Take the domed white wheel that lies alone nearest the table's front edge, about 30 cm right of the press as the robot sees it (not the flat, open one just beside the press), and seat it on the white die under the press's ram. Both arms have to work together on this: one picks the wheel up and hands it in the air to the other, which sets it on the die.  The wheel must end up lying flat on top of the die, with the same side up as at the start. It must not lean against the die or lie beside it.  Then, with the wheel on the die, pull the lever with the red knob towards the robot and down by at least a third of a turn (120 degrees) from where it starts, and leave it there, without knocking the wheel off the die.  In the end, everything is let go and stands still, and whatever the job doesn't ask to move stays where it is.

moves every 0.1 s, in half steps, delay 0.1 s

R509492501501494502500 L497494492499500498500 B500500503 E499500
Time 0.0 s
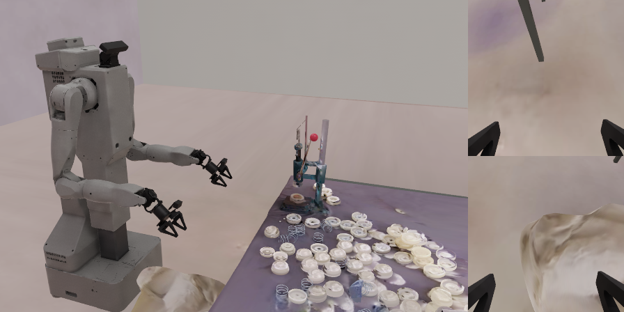C520 R439739654571561466468486406089e300708713 L491738792577561481466514407089e346708835 E500538

R517490505502490506500 L496490484497502497500
R539472501505480507500 L493480469493502492500
R555456499505472509500 L487474454492504490500
R545464494503478508500 L487482460493502494500
R543462484501480508500 L487480460493502494500
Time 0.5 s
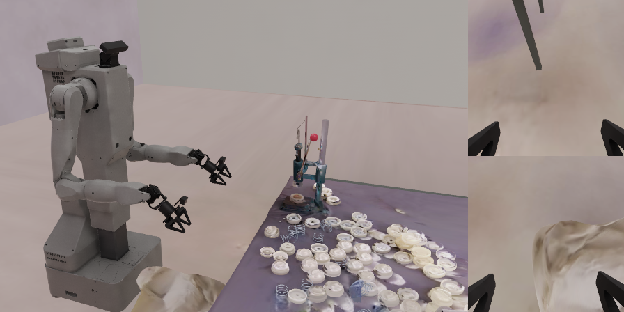C520 R447733656573565480482489402089e305706703 L490734787580556478465513407089e344708833 E500538

R547464495504474511500 L490474461492502490500
R541476506506474511500 L491476463493504492500
R546458487502478506500 L487478460491504493500
R551456483502474510500 L489474457492502490500
R543470495504476511500 L488478462493502492500
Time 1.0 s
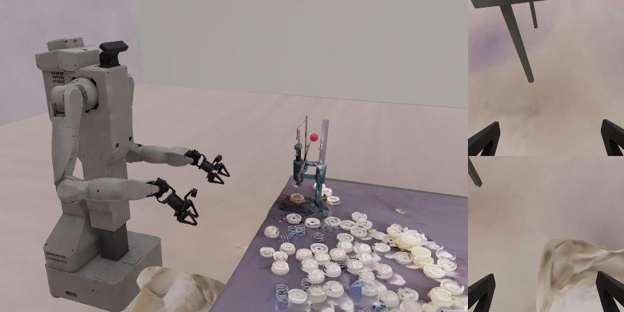C520 R458725657571570497504493400089e315700685 L488728778584548473464510407089e340708830 E500538

R549456488502476510500 L487476452490504491500
R550452486501472515500 L486468450490504489500
R531474491499478513500e548450429 L489480466493502494500
R531464480495480515500e552438426 L487478460493504492500
R530462478492474520500 L487470454491504488500
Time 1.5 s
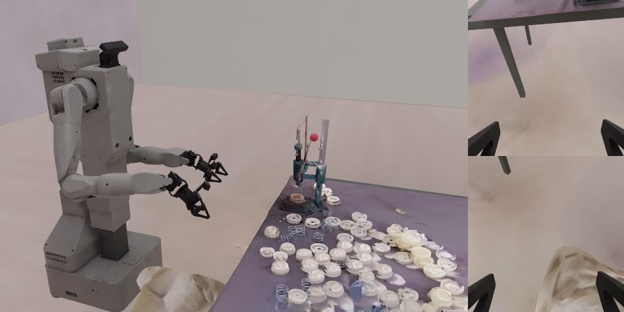C520 R468716658564576514526496403089e328689668 L485721768587539468463507407089e337708826 E500538

R525468482489470529500e572412418 L486464443491504486500
R529456474485470529500e580402422 L482462434489504487500e498500494
R528450473481468530500e584394427 L484462438489504487500e501500497
R524452468480466533500e588388433 L485462442489506487500
R520454467479466535500e590386444 L492462454489502487500
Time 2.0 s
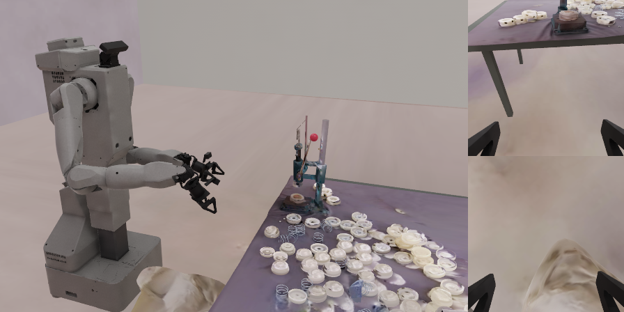C520 R473711659546586521546496411089e340675655 L480713753589525462460503408089e335708823 E500538

R518456468479468535500e590390454 L492464454490502489500
R516458469481472530500e579404465 L490474457493504492500e511500500
R514460467482476528500e569416474 L493478464495504493500e517500511
R512464470483480523500e558430483 L498482477495502493500
R511468472487486516500e545446490 L504484488495500493500
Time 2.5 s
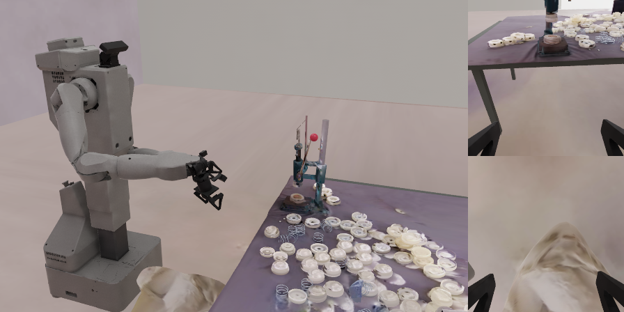C520 R475707657525595518563499422089e352660648 L478705743590515459458501409089e336708821 E500538

R512474481491492510500 L498490482
R507486491496494506500 L498494482497502499500e514500508
R499504496496496508500 L498492484e516500513
R496506499496496508500 L498490484497502497500
R499502498496494508500 L504492494
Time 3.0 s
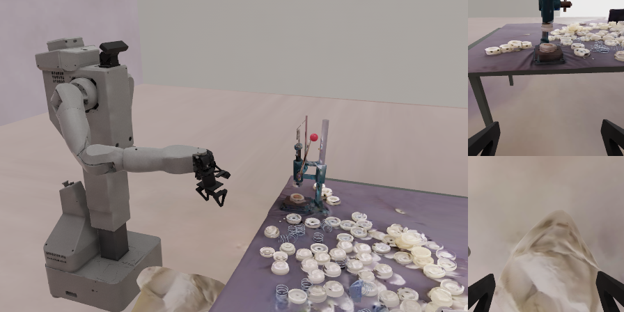C520 R476702653517598514568498427089e359652647 L477702740590511458458500409089e337708822 E500538

R502496495496494506500 L500494489499502496500
R505492496 L501496491
R501496497 L500500494
R497504499
R496506499
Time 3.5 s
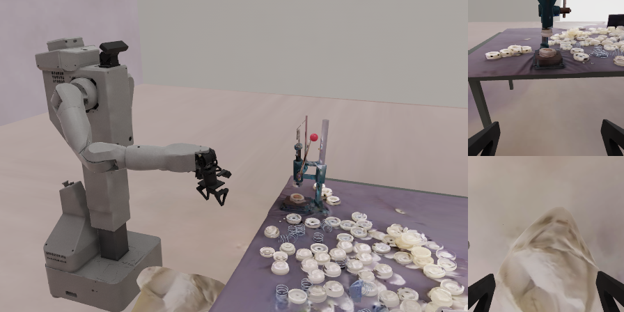C520 R477700653515598512570498429089e361650647 L477701739590508458458500409089e338708822 E500538

R496508499
R497506499
R497504499
hold
hold
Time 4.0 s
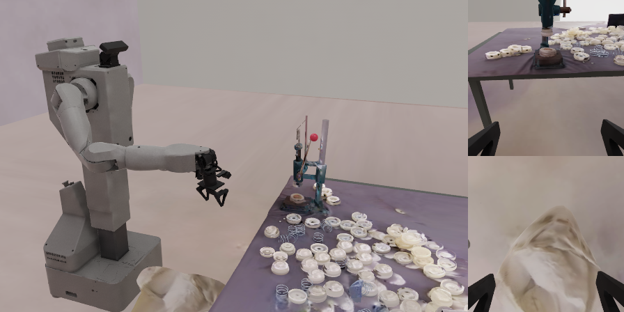C520 R477701652514598512570499429089e361650647 L477701739590508458458500409089e339708822 E500538

B505499500
B510499500
B515499500
B519498500
B520498500
B520498500
B520498500
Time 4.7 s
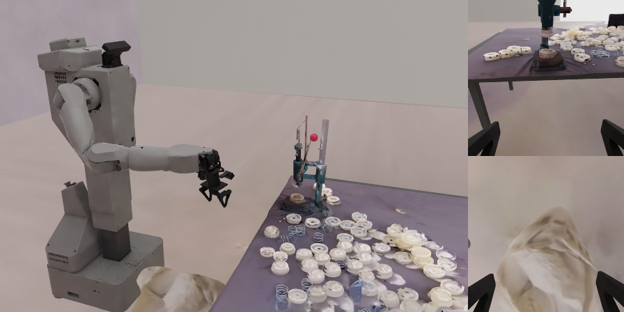C520 R480701651514598512570499429089e365650646 L481701737590508458458500409089e342708821 E500538

B520498500
B520498500
B521497500
B521497500
B521497500
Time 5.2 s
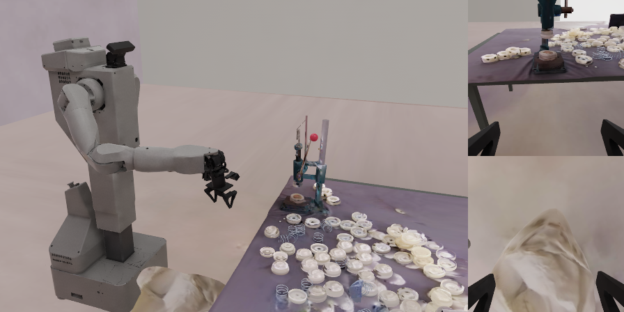C520 R486701648514598512570499429089e370650643 L487701735590508458458500409089e348708818 E500538

B520498500
B520498500
B520498500
B520497500
B521497500
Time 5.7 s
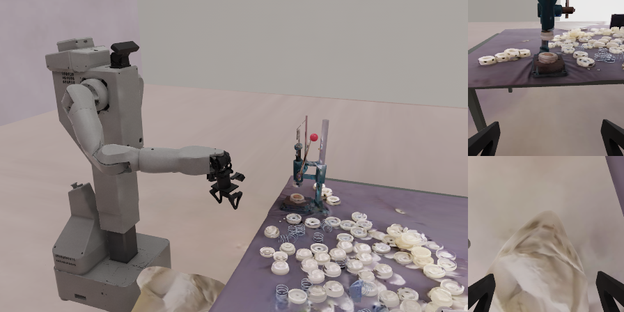C520 R492701646514598512570499429089e376650641 L493701732590508458458500409089e354708816 E500538

B521497500
B521498500
B520498500
B520498500
B520497500
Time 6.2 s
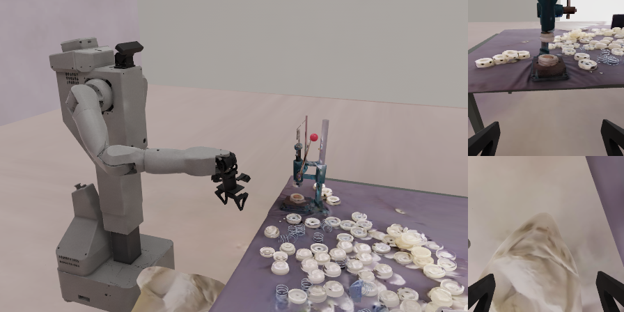C520 R498701643514598512570499429089e382650638 L498701730590508458458500409089e359708813 E500538

B520497500
B520497499
B520498500
B520498500
B521498500
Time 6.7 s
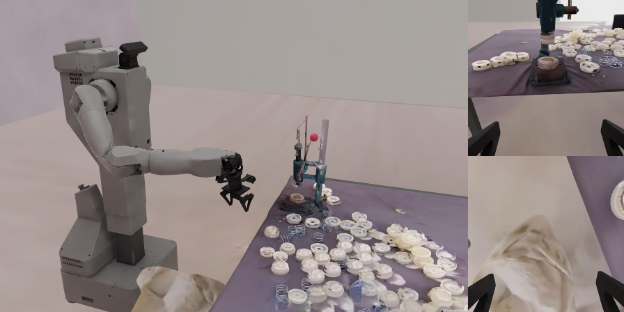C520 R503701641514598512570499429089e387650635 L504701727590508458458500409089e365708811 E500538

B521498500
B521497500
B521497500
B520497500
B520498500
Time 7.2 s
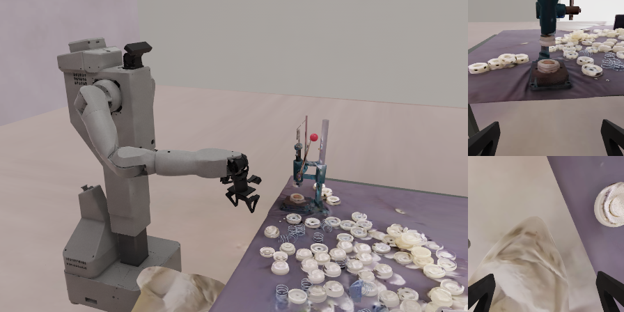C520 R509701638514598512570499429089e393650633 L510701725590508458458500409089e371708808 E500538

B520498500
B520498500
B520497500
B520497500
B520497500
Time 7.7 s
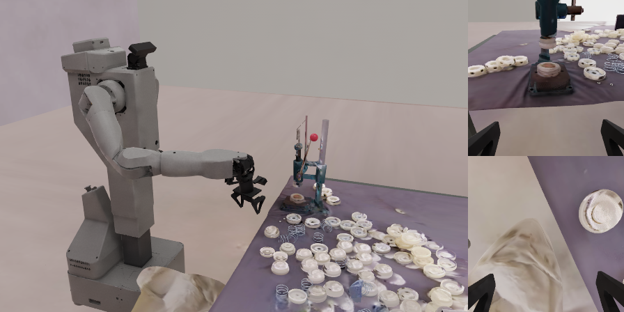C520 R515701636514598512570499429089e399650630 L515701722590508458458500409089e377708806 E500538

B521498500
B521498500
B521498500
B521498500
B520497500
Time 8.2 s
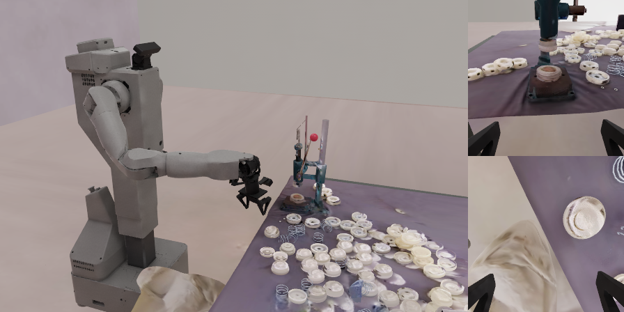C520 R520701633514598512570499429089e405650628 L521701720590508458458500409089e382708803 E500538

B520497500
B520497500
B520498500
B520498500
B520498500
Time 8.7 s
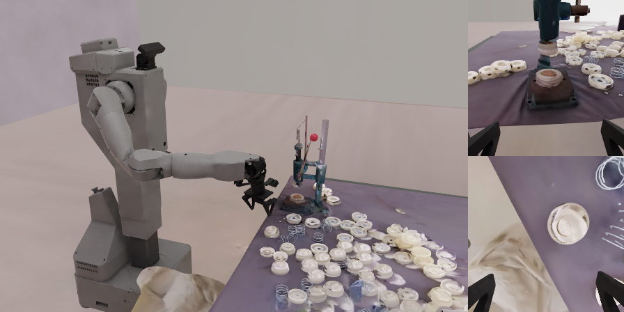C520 R526701631514598512570499429089e410650625 L527701717590508458458500409089e388708801 E500538

B520498500
B521497500
B521497500
B521497500
B516498500
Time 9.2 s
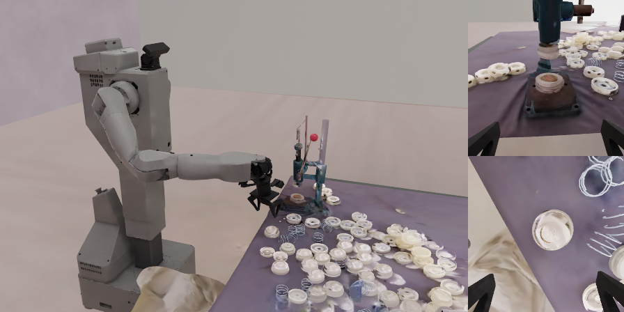C520 R532701628514598512570499429089e416650623 L533701715590508458458500409089e393708798 E500538

B510498500
B506499500
hold
hold
hold
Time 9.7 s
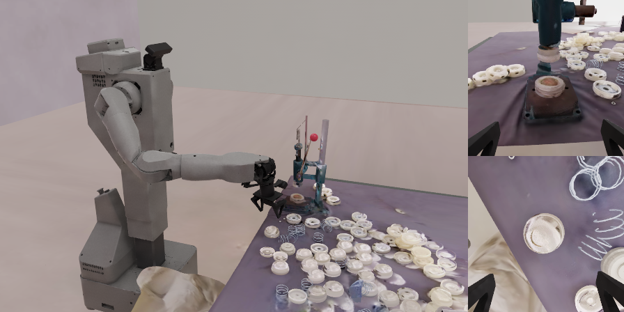C520 R534701627514598512570499429089e419650622 L535701713590508458458500409089e396708797 E500538

hold
R501514502500500500491
R501526504500500500491
R503552509501500502495
R505574513
R502562512
R501556515
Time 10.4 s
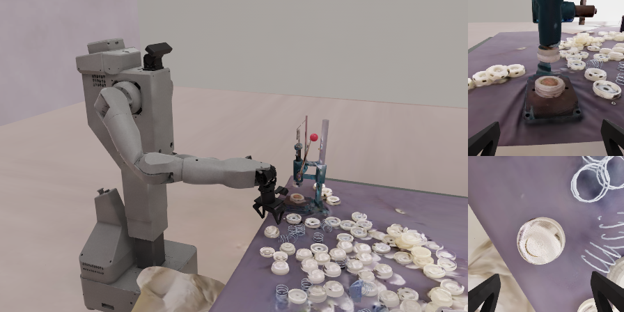C520 R535711628513599511570499429080e420653625 L535701713590508458458500409089e397708797 E500538

R503548509
R506542504
R505534509
R507528508
R505526507
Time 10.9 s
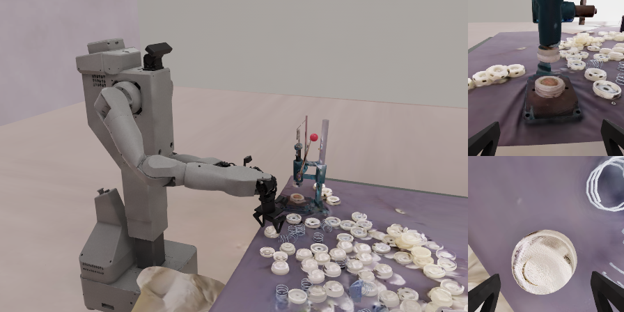C520 R536721629513599511570499429080e421658629 L535701713590508458458500409089e397708797 E500538

R502522506
R502518506
R502512506e503514514
R502512506e504514516
R500518506
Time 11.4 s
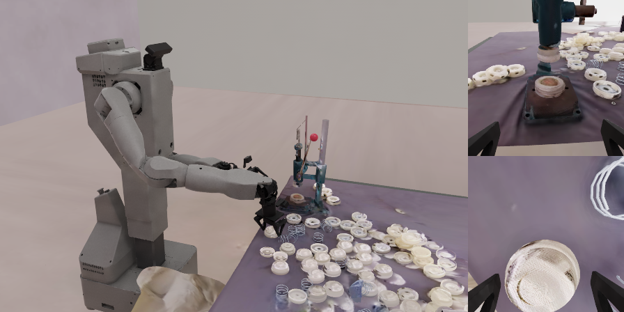C520 R537724629513598511570499429080e422659632 L535701713590508458458500409089e397708797 E500538

R498520507
R499514504
R499508503
R499508503
R499508503
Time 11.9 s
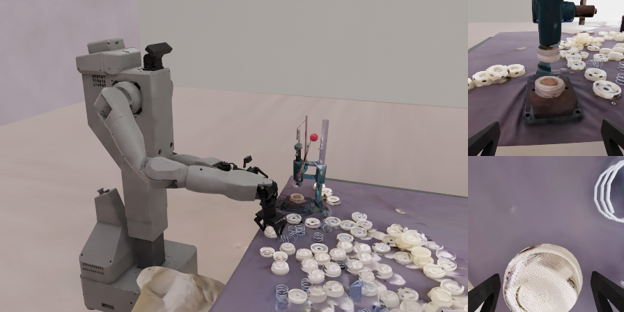C520 R537726630513598512570500429080e423661633 L535701713590508458458500409089e397708797 E500538

R499508503
R499508503
R499508503
R499506503
R499506503
R498506501
R498506501
R498506501
R498506501
R498506501
R498506501
R498506501
R498506501
R499508503
R500510504
R500510504
R499510503
R499510503498500501460
R499510503498500501460
R500508500497500499460
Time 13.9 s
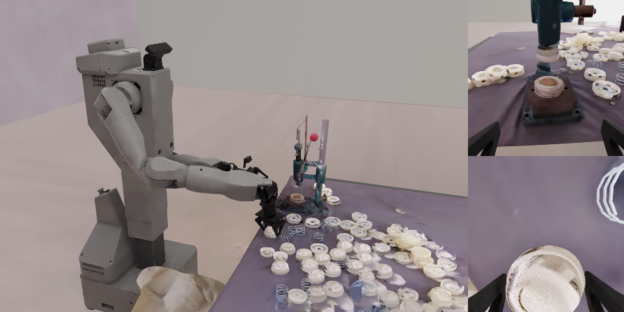C520 R537726630513598513570501429065e423661633 L535701713590508458458500409089e397708797 E500538

R494508496496500501460
R496504500496500501460
R496504500498500501460
R496492500 L497500486501502497500
R496478500 L493500470505506496500
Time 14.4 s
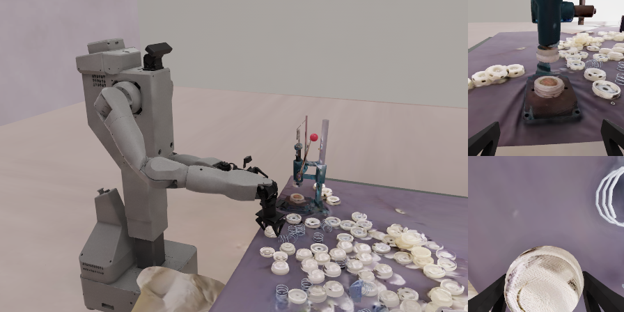C520 R537726630513598512570499429063e423661633 L535701713590508458457500410089e397708797 E500538

R497456503503502497490 L486500445512514491500e530500512
R502434510508502493490 L483496432515518488500e539500513
R505428509507502491490 L489498440515516488500
R506440504511506490490 L491498441515516488500
R509448514514506486490 L486498433515518488500
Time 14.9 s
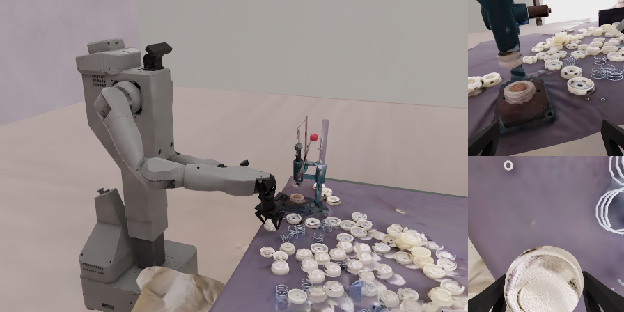C520 R538718634517597516570499429063e420661631 L531702699585507448447512416089e403708798 E500538

R510454522515504484490 L483498425514520486500
R502468523515504484490 L487498430514518486500
R501472525516504486490e475530507 L487498430517518487500
R502472523516504486490e478530510 L487498430517518487500
R506470523516504486490 L495496427515516488500
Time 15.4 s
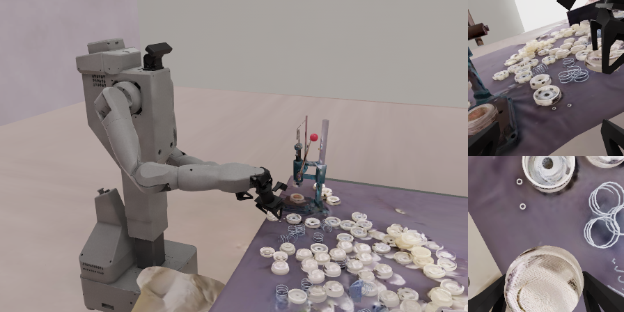C520 R540710639532591526566499425063e415665630 L526702681576506435436528428089e412707796 E500538

R506470528515502484490 L503498427513514489500
R507470530513500484490 L509496431511512490500
R502478518509500490490 L508494457506508493500
R502482510505500496490 L511492462503504497500
R504480505505500496490 L517496464501502497500
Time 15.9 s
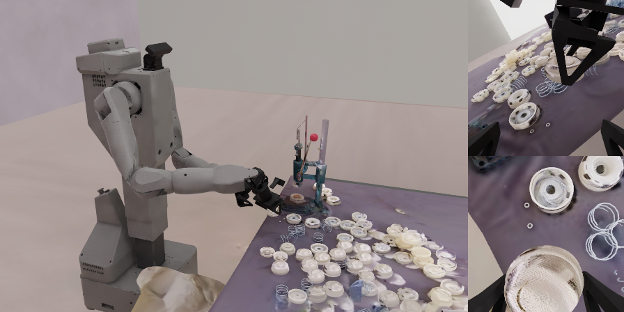C520 R541707643541585533564499423063e410671632 L526703666569507428432540438089e422705791 E500538

R506476504505500496490 L518500461501504497500
R506478504504500494490 L515490465
R504478505 L514490474501502497500
R503478503 L509492478
R501484502 L503498486
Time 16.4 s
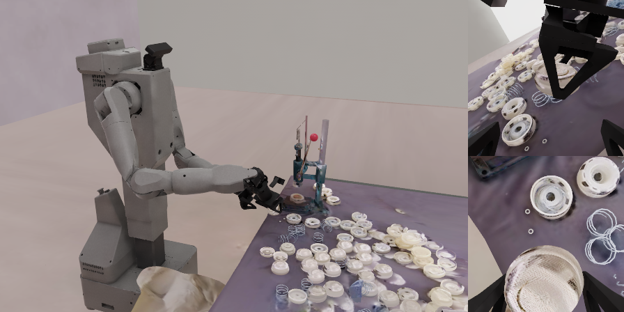C520 R541705644544583535564499423063e410671633 L530703660568507427431541440089e426704785 E500538

R503484501 L504500488
R503484501 L506500487
R502486499 L510498486
R502490499 L509494484e521492492
R499494498 L508494486e520494497
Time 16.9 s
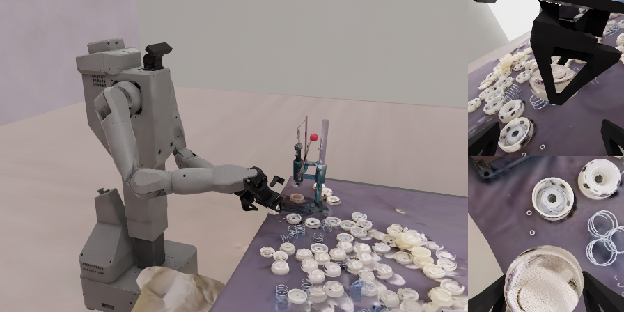C520 R541705644544583535564499423063e410672633 L531704657568508427431541440089e428703783 E500538

R499496498 L506494493
Re500506506 L504496500
hold
hold
R500506504
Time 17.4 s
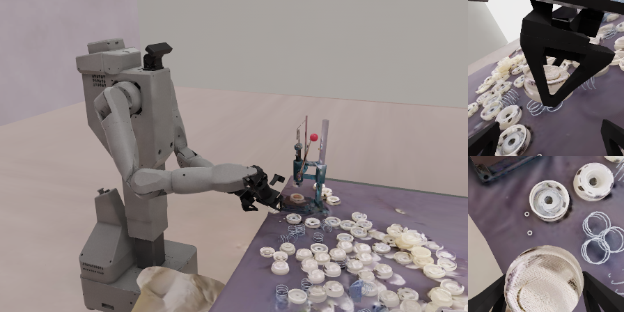C520 R542703643545582535564499423063e410672633 L531702655567507426431541441089e430702782 E500538

R500502504
hold
hold
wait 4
L508500493
L514500486502502499500
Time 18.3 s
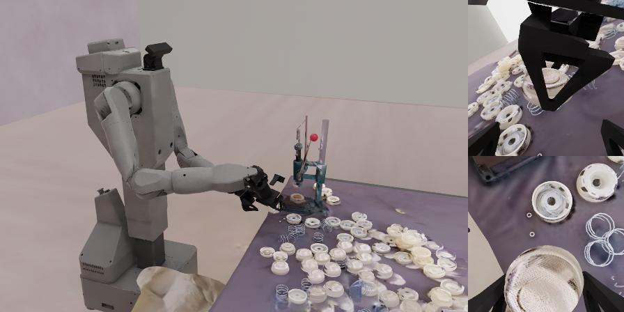C520 R542703644544582536564499423063e410672634 L531703655567507427431541441089e430702782 E500538

L528498471
L533492462
L526488461
L517488466
L516492473e531484485
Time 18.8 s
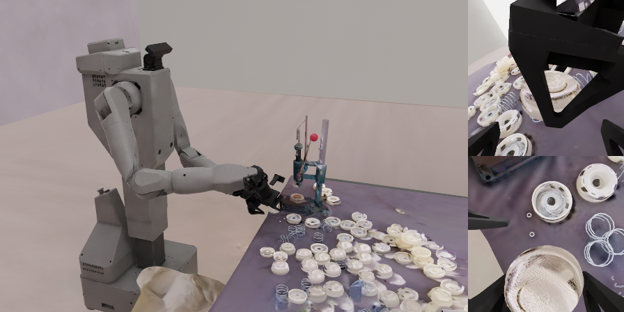C520 R542703644544582536564499423063e410672634 L538704650567508427431543441089e435699776 E500538

L515498477e531484491
L514492480
L517492489
L512496491
L506498487
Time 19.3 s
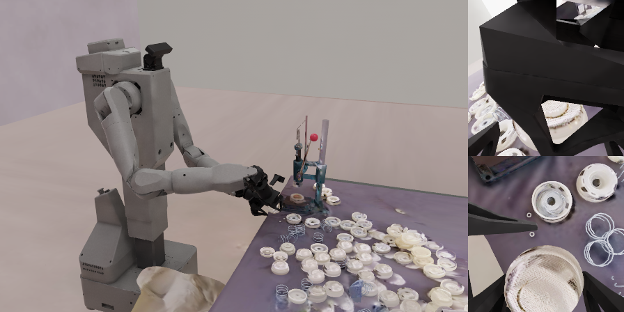C520 R542703644544582536564499423063e410672634 L541703645567508426431542442089e440697773 E500538

L507496485
L506494483e521488494
L504492488499502498460e520490501
L502490493501502497460
L505494502501500497460
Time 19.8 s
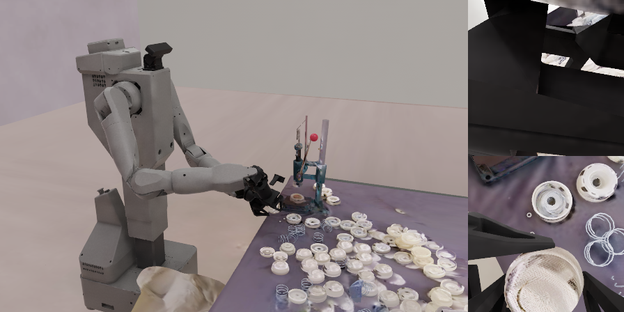C520 R542703644544582535564499423063e410672634 L542702642567507426430542442070e443695771 E500538

L500498500500500500460
L500500500500500500460
L500500500502500499460
hold
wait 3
R500500500502500499516
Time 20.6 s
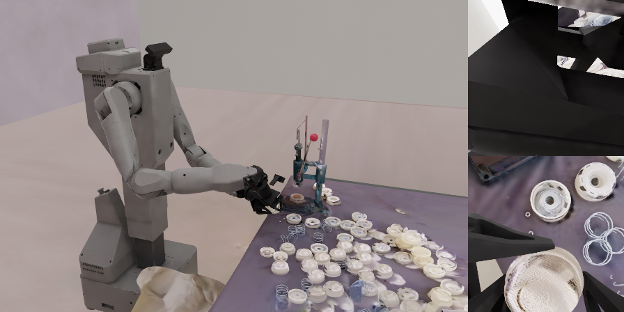C520 R542703644545582535564498423063e410672634 L542702642567507426431542442063e443695771 E500538

R500500500502500499516
R500502500500500500515
hold
hold
hold
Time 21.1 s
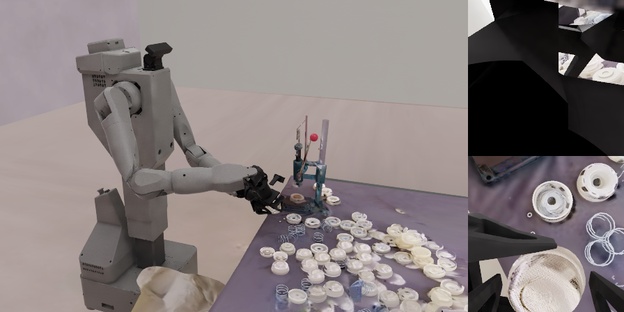C520 R542703644544582536564499423077e410672633 L543702642567507426431543442063e443695772 E500538

hold
R500494496
R499486492
R497470480 L500502500
R494456472 L499504503
R501434463502506495500 L502510510
R508422459506512487500 L502518518498500501490e508502521
R506448476505508492500 L502518516e509502520
R503464503508510486494 L507510542498494505490
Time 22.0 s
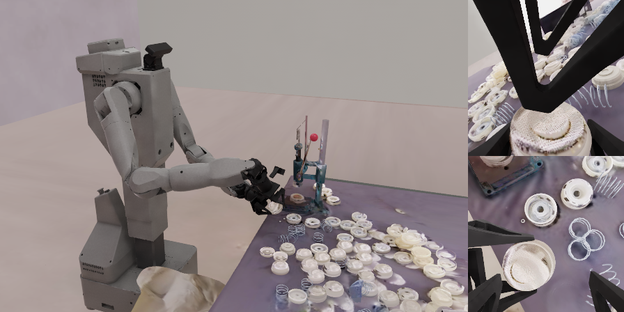C520 R542690638550579537562498421077e409670631 L542704644566507426430542442063e443695773 E500538

R502466523511518479494 L509500565493488509490
R498480524509512484500 L505494549493490505490
R496488536512510487495 L500510553496492506490
R502474533514516480495 L500510564495490510490
R502466523510514481500 L500502551495492508490
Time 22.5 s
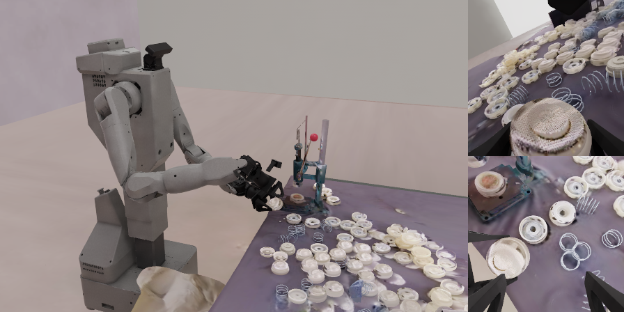C520 R543681640566567535550495414068e405676635 L544704655571508430433536435063e441698781 E500538

R500478534512512485500 L504506556495490508490
R504472535514516480500 L507506566493490509490
R502472529511512483500 L504498552494492507490
R506476538509512484492 L505508554496492506490
R512464538511518479492 L509508565493488509490
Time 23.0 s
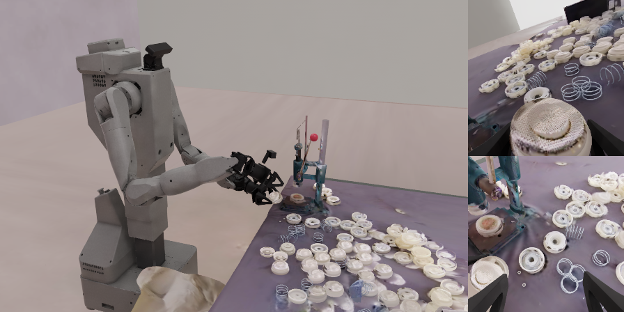C520 R545673645580552530538495407064e403686648 L545704669575509435435528429063e435701789 E500538

R508462527510514481500 L507504553494490507490
R511466547509512484500 L504508552495492508490
R517456547509520479500 L508508563493490511490
R513462529506516483500 L508500550494492507490
R517462547506514483500 L506506551496492506490
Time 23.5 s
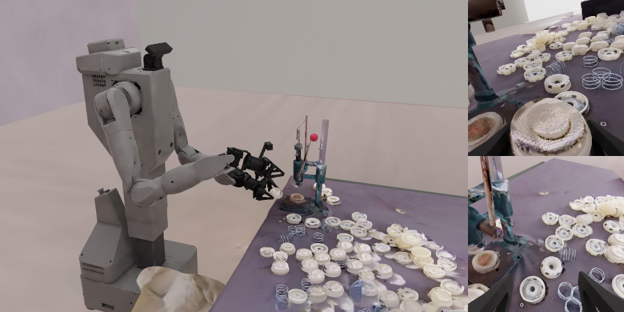C520 R548663650592536518521497402058e404693663 L548704682580511441440519422063e430703794 E500538

R524456547504520482500 L506510556495490508490
R517458530505520483500 L508506550494492507490
R522456554505514485495 L504508541496494506490
R527452550503520484495 L507506542496492508490
R526454542503520484500 L507502542496492506490
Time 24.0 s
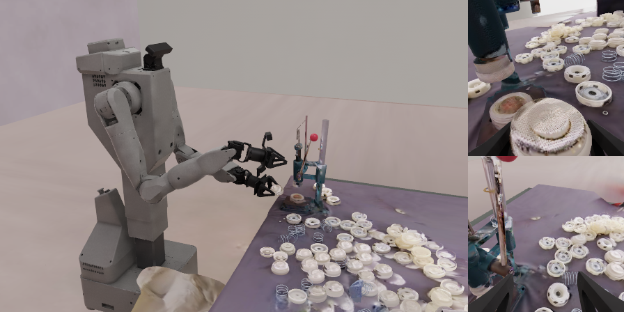C520 R553653659597523504504497400055e409696681 L550706694583513446444512418063e427705799 E500538

R528452552503518484500 L507502536496494506490
R532452552501520485500e525490550 L505506532498494505490
R531452548501520485500e523488534 L505504530497494503490
R529458549501514487500 L504502522
R522462526500514489500 L502504518497498503490
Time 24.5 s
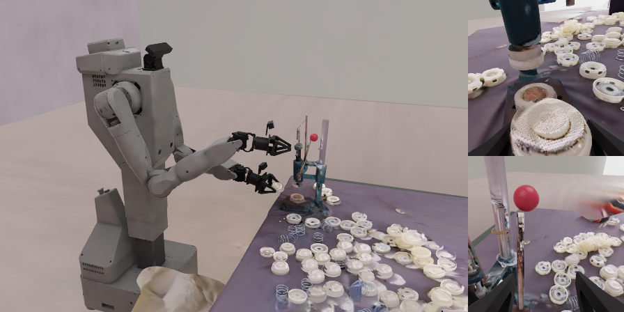C520 R559643671599510486486499401053e415694696 L552707701585515449448508415063e424705801 E500538

R518472521501512491500e517490505 L501502515
R517476524502510493500e512492487 L502500512
R515480522498506494500 L501500508500498500490
R508486499499508496500 L500500506e492502495
R507490502499506498500 L500500506
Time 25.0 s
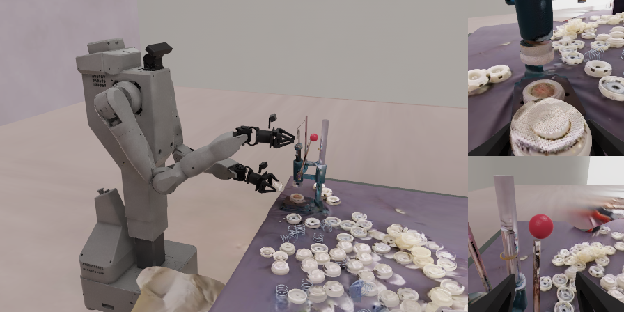C520 R563636676597503477477501403053e418692698 L552707705585515450449507414063e423705802 E500538

R507490508499504498500e508496469 L500502506499498503490
R509488512501504496500e506494459 L498500501
R510484511497502497500 L498498501
R507492489497508499500
R503496497
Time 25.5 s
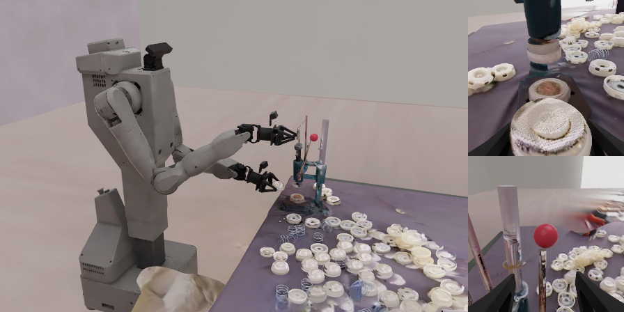C520 R565634678596501473473501404053e420691695 L553707706586516451450506414063e422706802 E500538

Re500498483
Re499500481
R503498501
R501498491
R501498496
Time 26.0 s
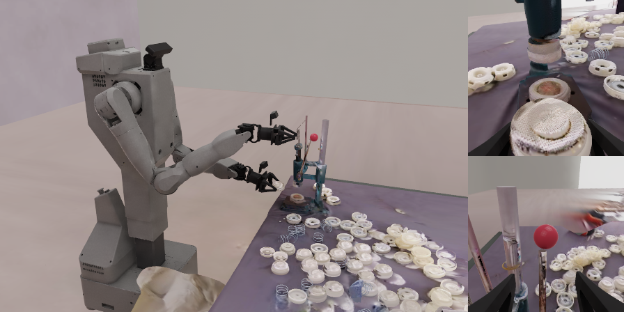C520 R565634678596500472472501404053e420691693 L553707706586516451450506414063e423706802 E500538

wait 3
L509500495
L516502490
Re499498473 L534504477
Re498498467 L549502465
R501498496 L561496457
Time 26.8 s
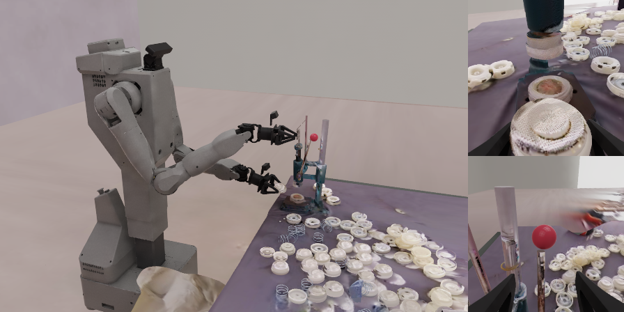C520 R565634679596501472472501404053e420691691 L556710705586517452450506414063e425705799 E500538

R499498492 L562496454
L559496457
R500502506e498498471 L555500463
Re498496467 L545504471
R500498494 L536510476
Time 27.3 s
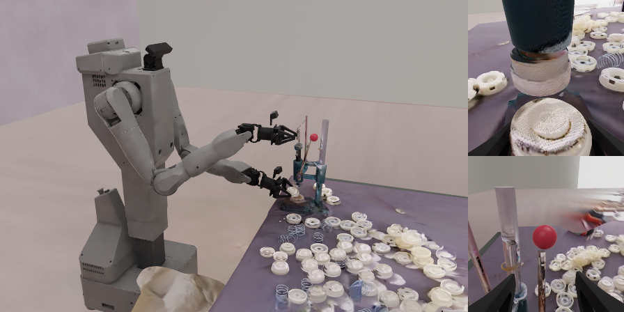C520 R565634679596501473473501404053e420690688 L570711696586517452450506413063e436701789 E500538

R499498485 L519510482
L507512489
R501502508 L498510494
R499502504e500496477 L496510495
Re500496477 L496508495
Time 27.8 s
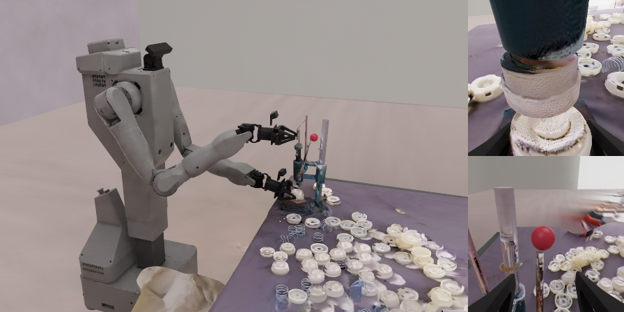C520 R565634678596500472472501404053e420690685 L574712694586516452451506413063e440699786 E500538

R501498496 L497506492
R501498496 L498504494501500502520
L495500493501500502520
L496500495500500500519
R499500504 L499498498500500500505
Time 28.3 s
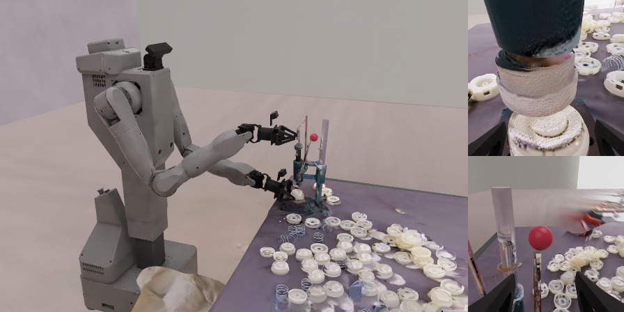C520 R565634677596500472472501404053e421690683 L574712694586516452451506413080e440699786 E500538

R507500502 L491498505
R514500497 L483496511
R531498491 L461492523
R542496487e529476481 L447494534
R546496485e532472478 L445492552499502498500
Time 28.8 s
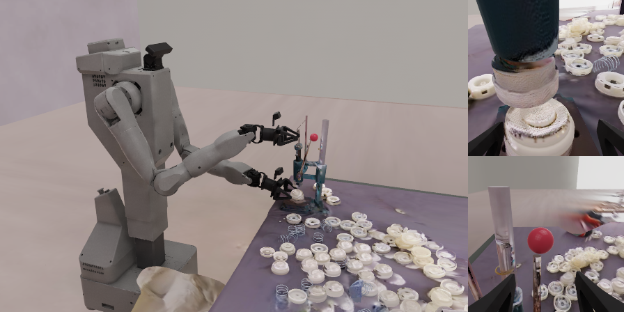C520 R569634676596501471471501404053e423688682 L568710694586516451450505414082e436701788 E500538

R545490488 L448492562497506499500
R531494486 L466494553
R528498490 L479490559497506499500
R529498492 L480486563495510498500
R529500492 L481478564494510496500
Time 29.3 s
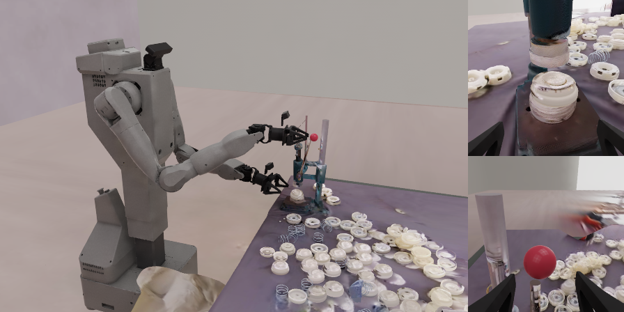C520 R578633673596500471471500404053e429683679 L558708706583514446445503417082e427704802 E500538

R525498493 L484488566497508497500
R520494497e513484484 L485494552497508499500
R518496496e511486483 L485492542497506497500e481500535
R514496497 L491490533497504497500e484500525
R511498490 L493494526497504499500
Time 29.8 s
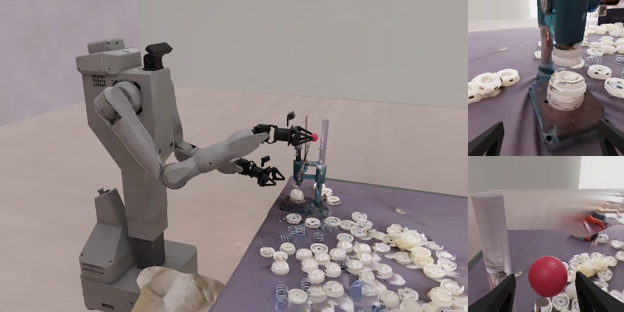C520 R583633674596500472472501404053e433679678 L555704719579510440439501420082e423704815 E500538

R507500491 L490494514
R506500493 L494494517
R507498495 L496496518499502498500
R508498497 L496496518
R508498497e503492486 L496496518499502498500
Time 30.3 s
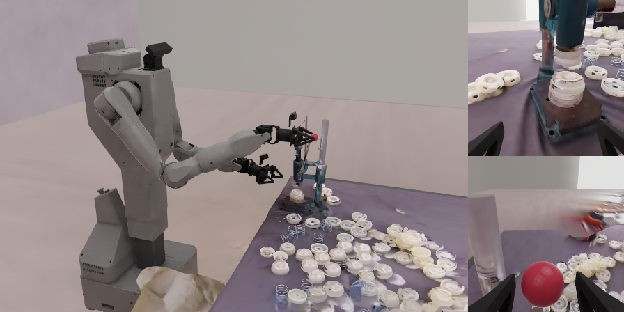C520 R585634672596500471471500404053e434678677 L553703722577509437437500422082e421704818 E500538

R505498496e503494484 L497494516
R503496497 L499496509
R500498494 L501498504
R499502496
R499500496
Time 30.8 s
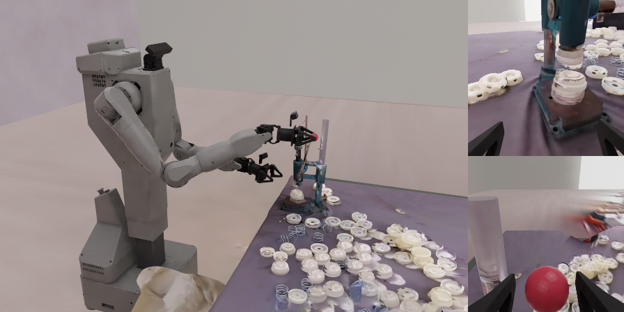C520 R586633673596500472472501404053e435677676 L552703724577508437436500423082e421704820 E500538

R499500496
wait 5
R500500500499498498495
R500500500499498498495
R499500498500500500492
R501500502500500500492
R501500504500498500492
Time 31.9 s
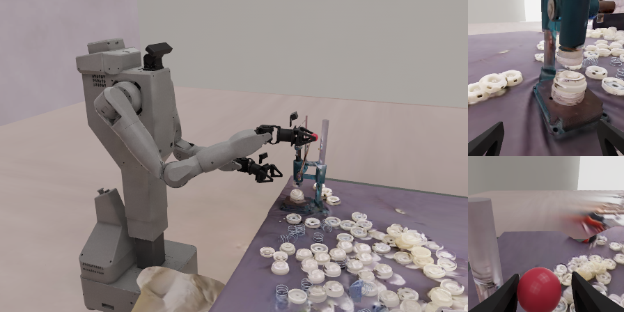C520 R586633672596500472472501404044e435677675 L553703724577508437436500423082e421704820 E500538

R501500502500500500492
R500500500500500500492
R499500498500500500492
R499500498500500500492
R499500498500500500495
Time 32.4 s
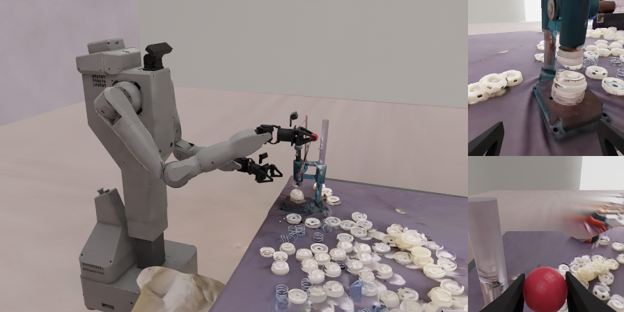C520 R586633673596500473473501404035e435677675 L553703724577508437436500423082e421704820 E500538

R499500498500500500495
R490498502500500500506
R479494506
R453486517
R435486526
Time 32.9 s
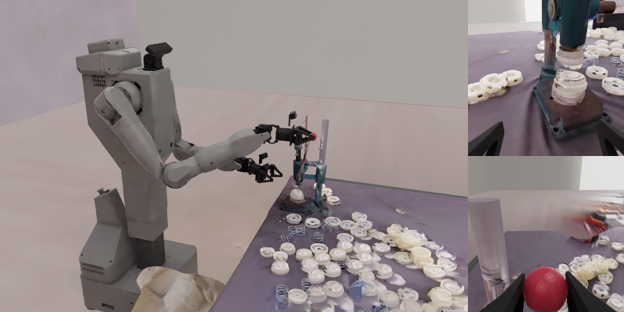C520 R584632673596500473473501404035e433678675 L553703725577508437436500423082e421704820 E500538

R444490522
R445500524
R437506527
R425504529
R448506521
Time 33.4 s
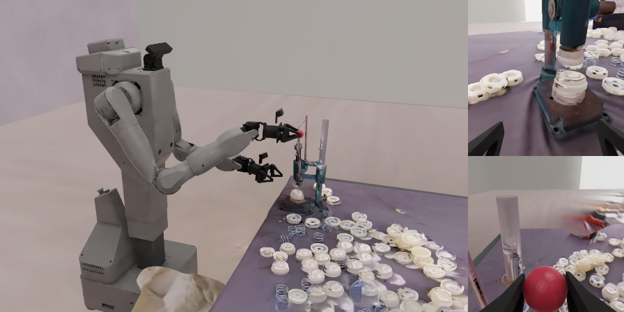C520 R569631679596500473473501404035e424685676 L553703725577508437436500423082e421704820 E500538

R452512520
R445522524
R429526528
R450522520
R456528520
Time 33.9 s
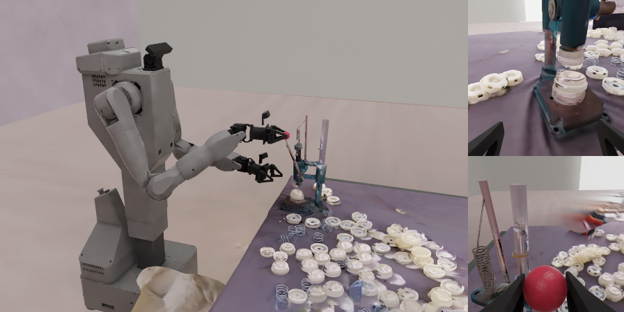C520 R556635684596499473473502404035e413693677 L553703725577508437436500423082e421704820 E500538

R451538522
R437546527
R454538521
R464542517
R459552517
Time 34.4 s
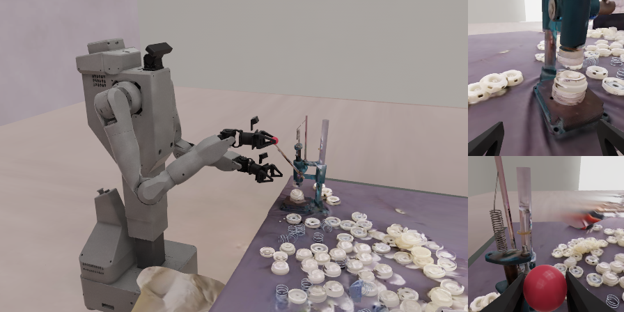C520 R545642688596499473473501404035e402699678 L553703725577508437436500423082e421704820 E500538

R452562520e433526514
R464554517e446520515
R471556515
R471564515
R467576514
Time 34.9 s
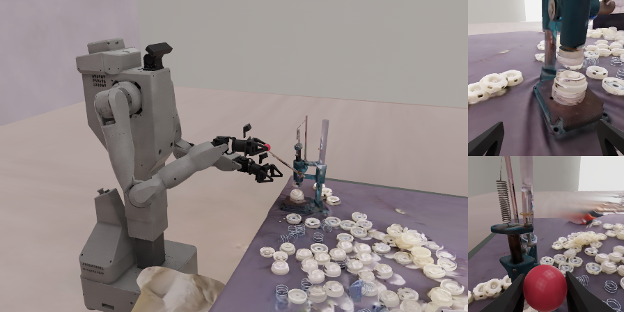C520 R537652691596498472473501404035e391703680 L553703725577508437436500423082e421704820 E500538

R472566512
R482568509
R486574509
R484586508
R489576506500500506500
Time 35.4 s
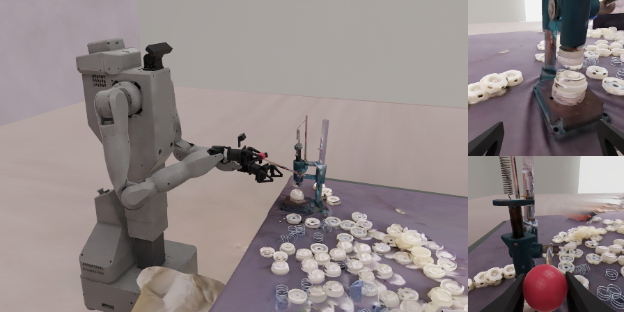C520 R531664693596496472472502404035e382705680 L553703725577508437436500423082e421704820 E500538

R495582504499500509500
R501582504
R504586501
R504570499e486504514
R511566496e492504514
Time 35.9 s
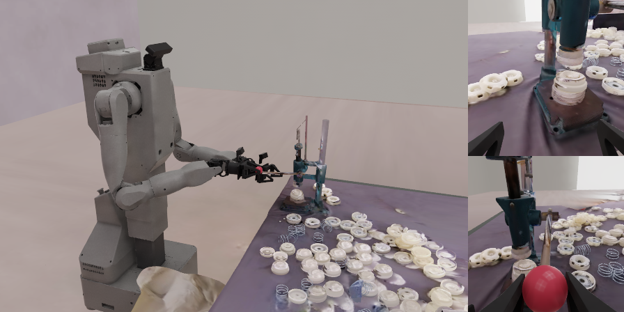C520 R530683694596499472472501404035e375706680 L553703725577508437436500423082e421704820 E500538

R514564493
R516566492
R520562491
R521554488
R517544489
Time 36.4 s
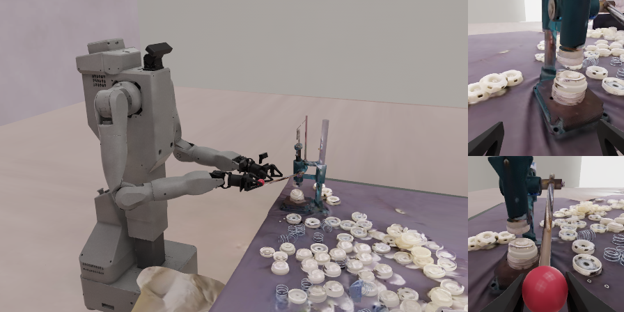C520 R533697693596499473473501404035e375706682 L553703725577508437436500423082e421704820 E500538

R514528493
R507512495500500500520
R505506496500500500520
R502500499500500500514
hold
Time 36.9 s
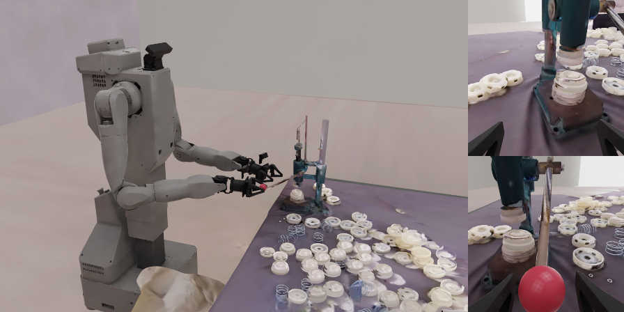C520 R535702692596500472472500404053e376706682 L553703725577508437436500423082e421704820 E500538

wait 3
R491498505
R481498507
R460486512
R446480515
R454488515
R461476514e462504507
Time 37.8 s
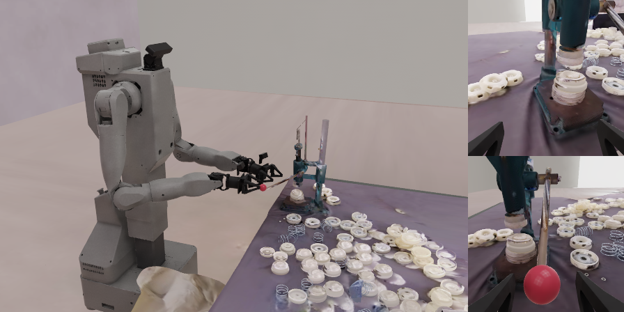C520 R529698693596499472472501404053e372707682 L553703725577508437436500423082e421704820 E500538

R458458513e465502509
R464450511
R476466509
R488490502
R494498500
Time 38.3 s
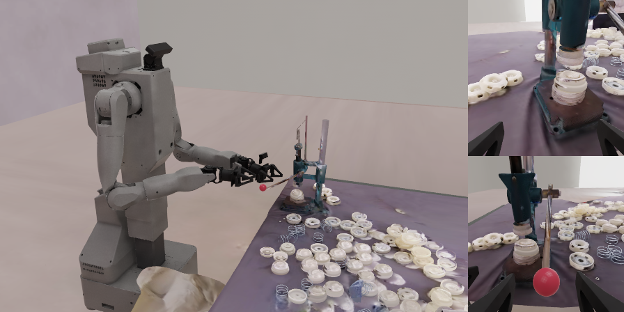C520 R522690696596499473473501404053e366707683 L553703725577508437436500423082e421704820 E500538

hold
hold
hold
hold
hold
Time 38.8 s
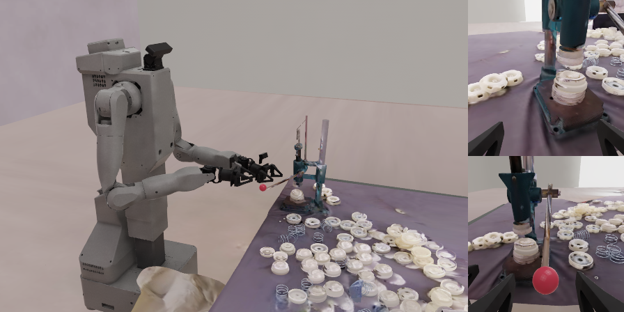C520 R521690696596499473473501404053e365707683 L553703725577508437436500423082e421704820 E500538

hold
hold
hold
hold
hold
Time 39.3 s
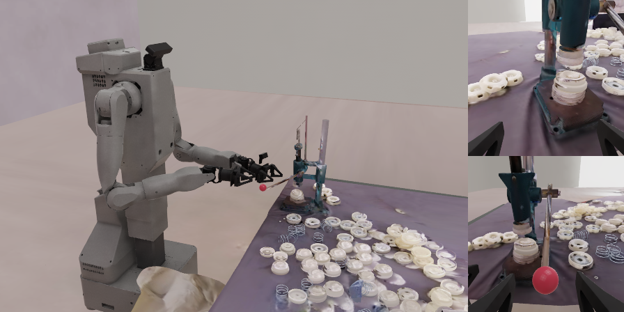C520 R521690696596499473473501404053e365707683 L553703725577508437436500423082e421704820 E500538

hold
hold
hold
hold
hold
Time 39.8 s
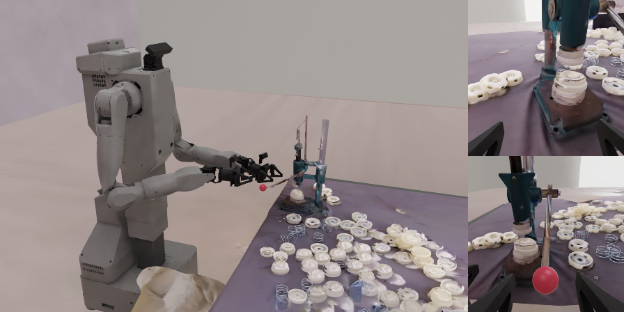C520 R521690696596499473473501404053e365707683 L553703725577508437436500423082e421704820 E500538

done
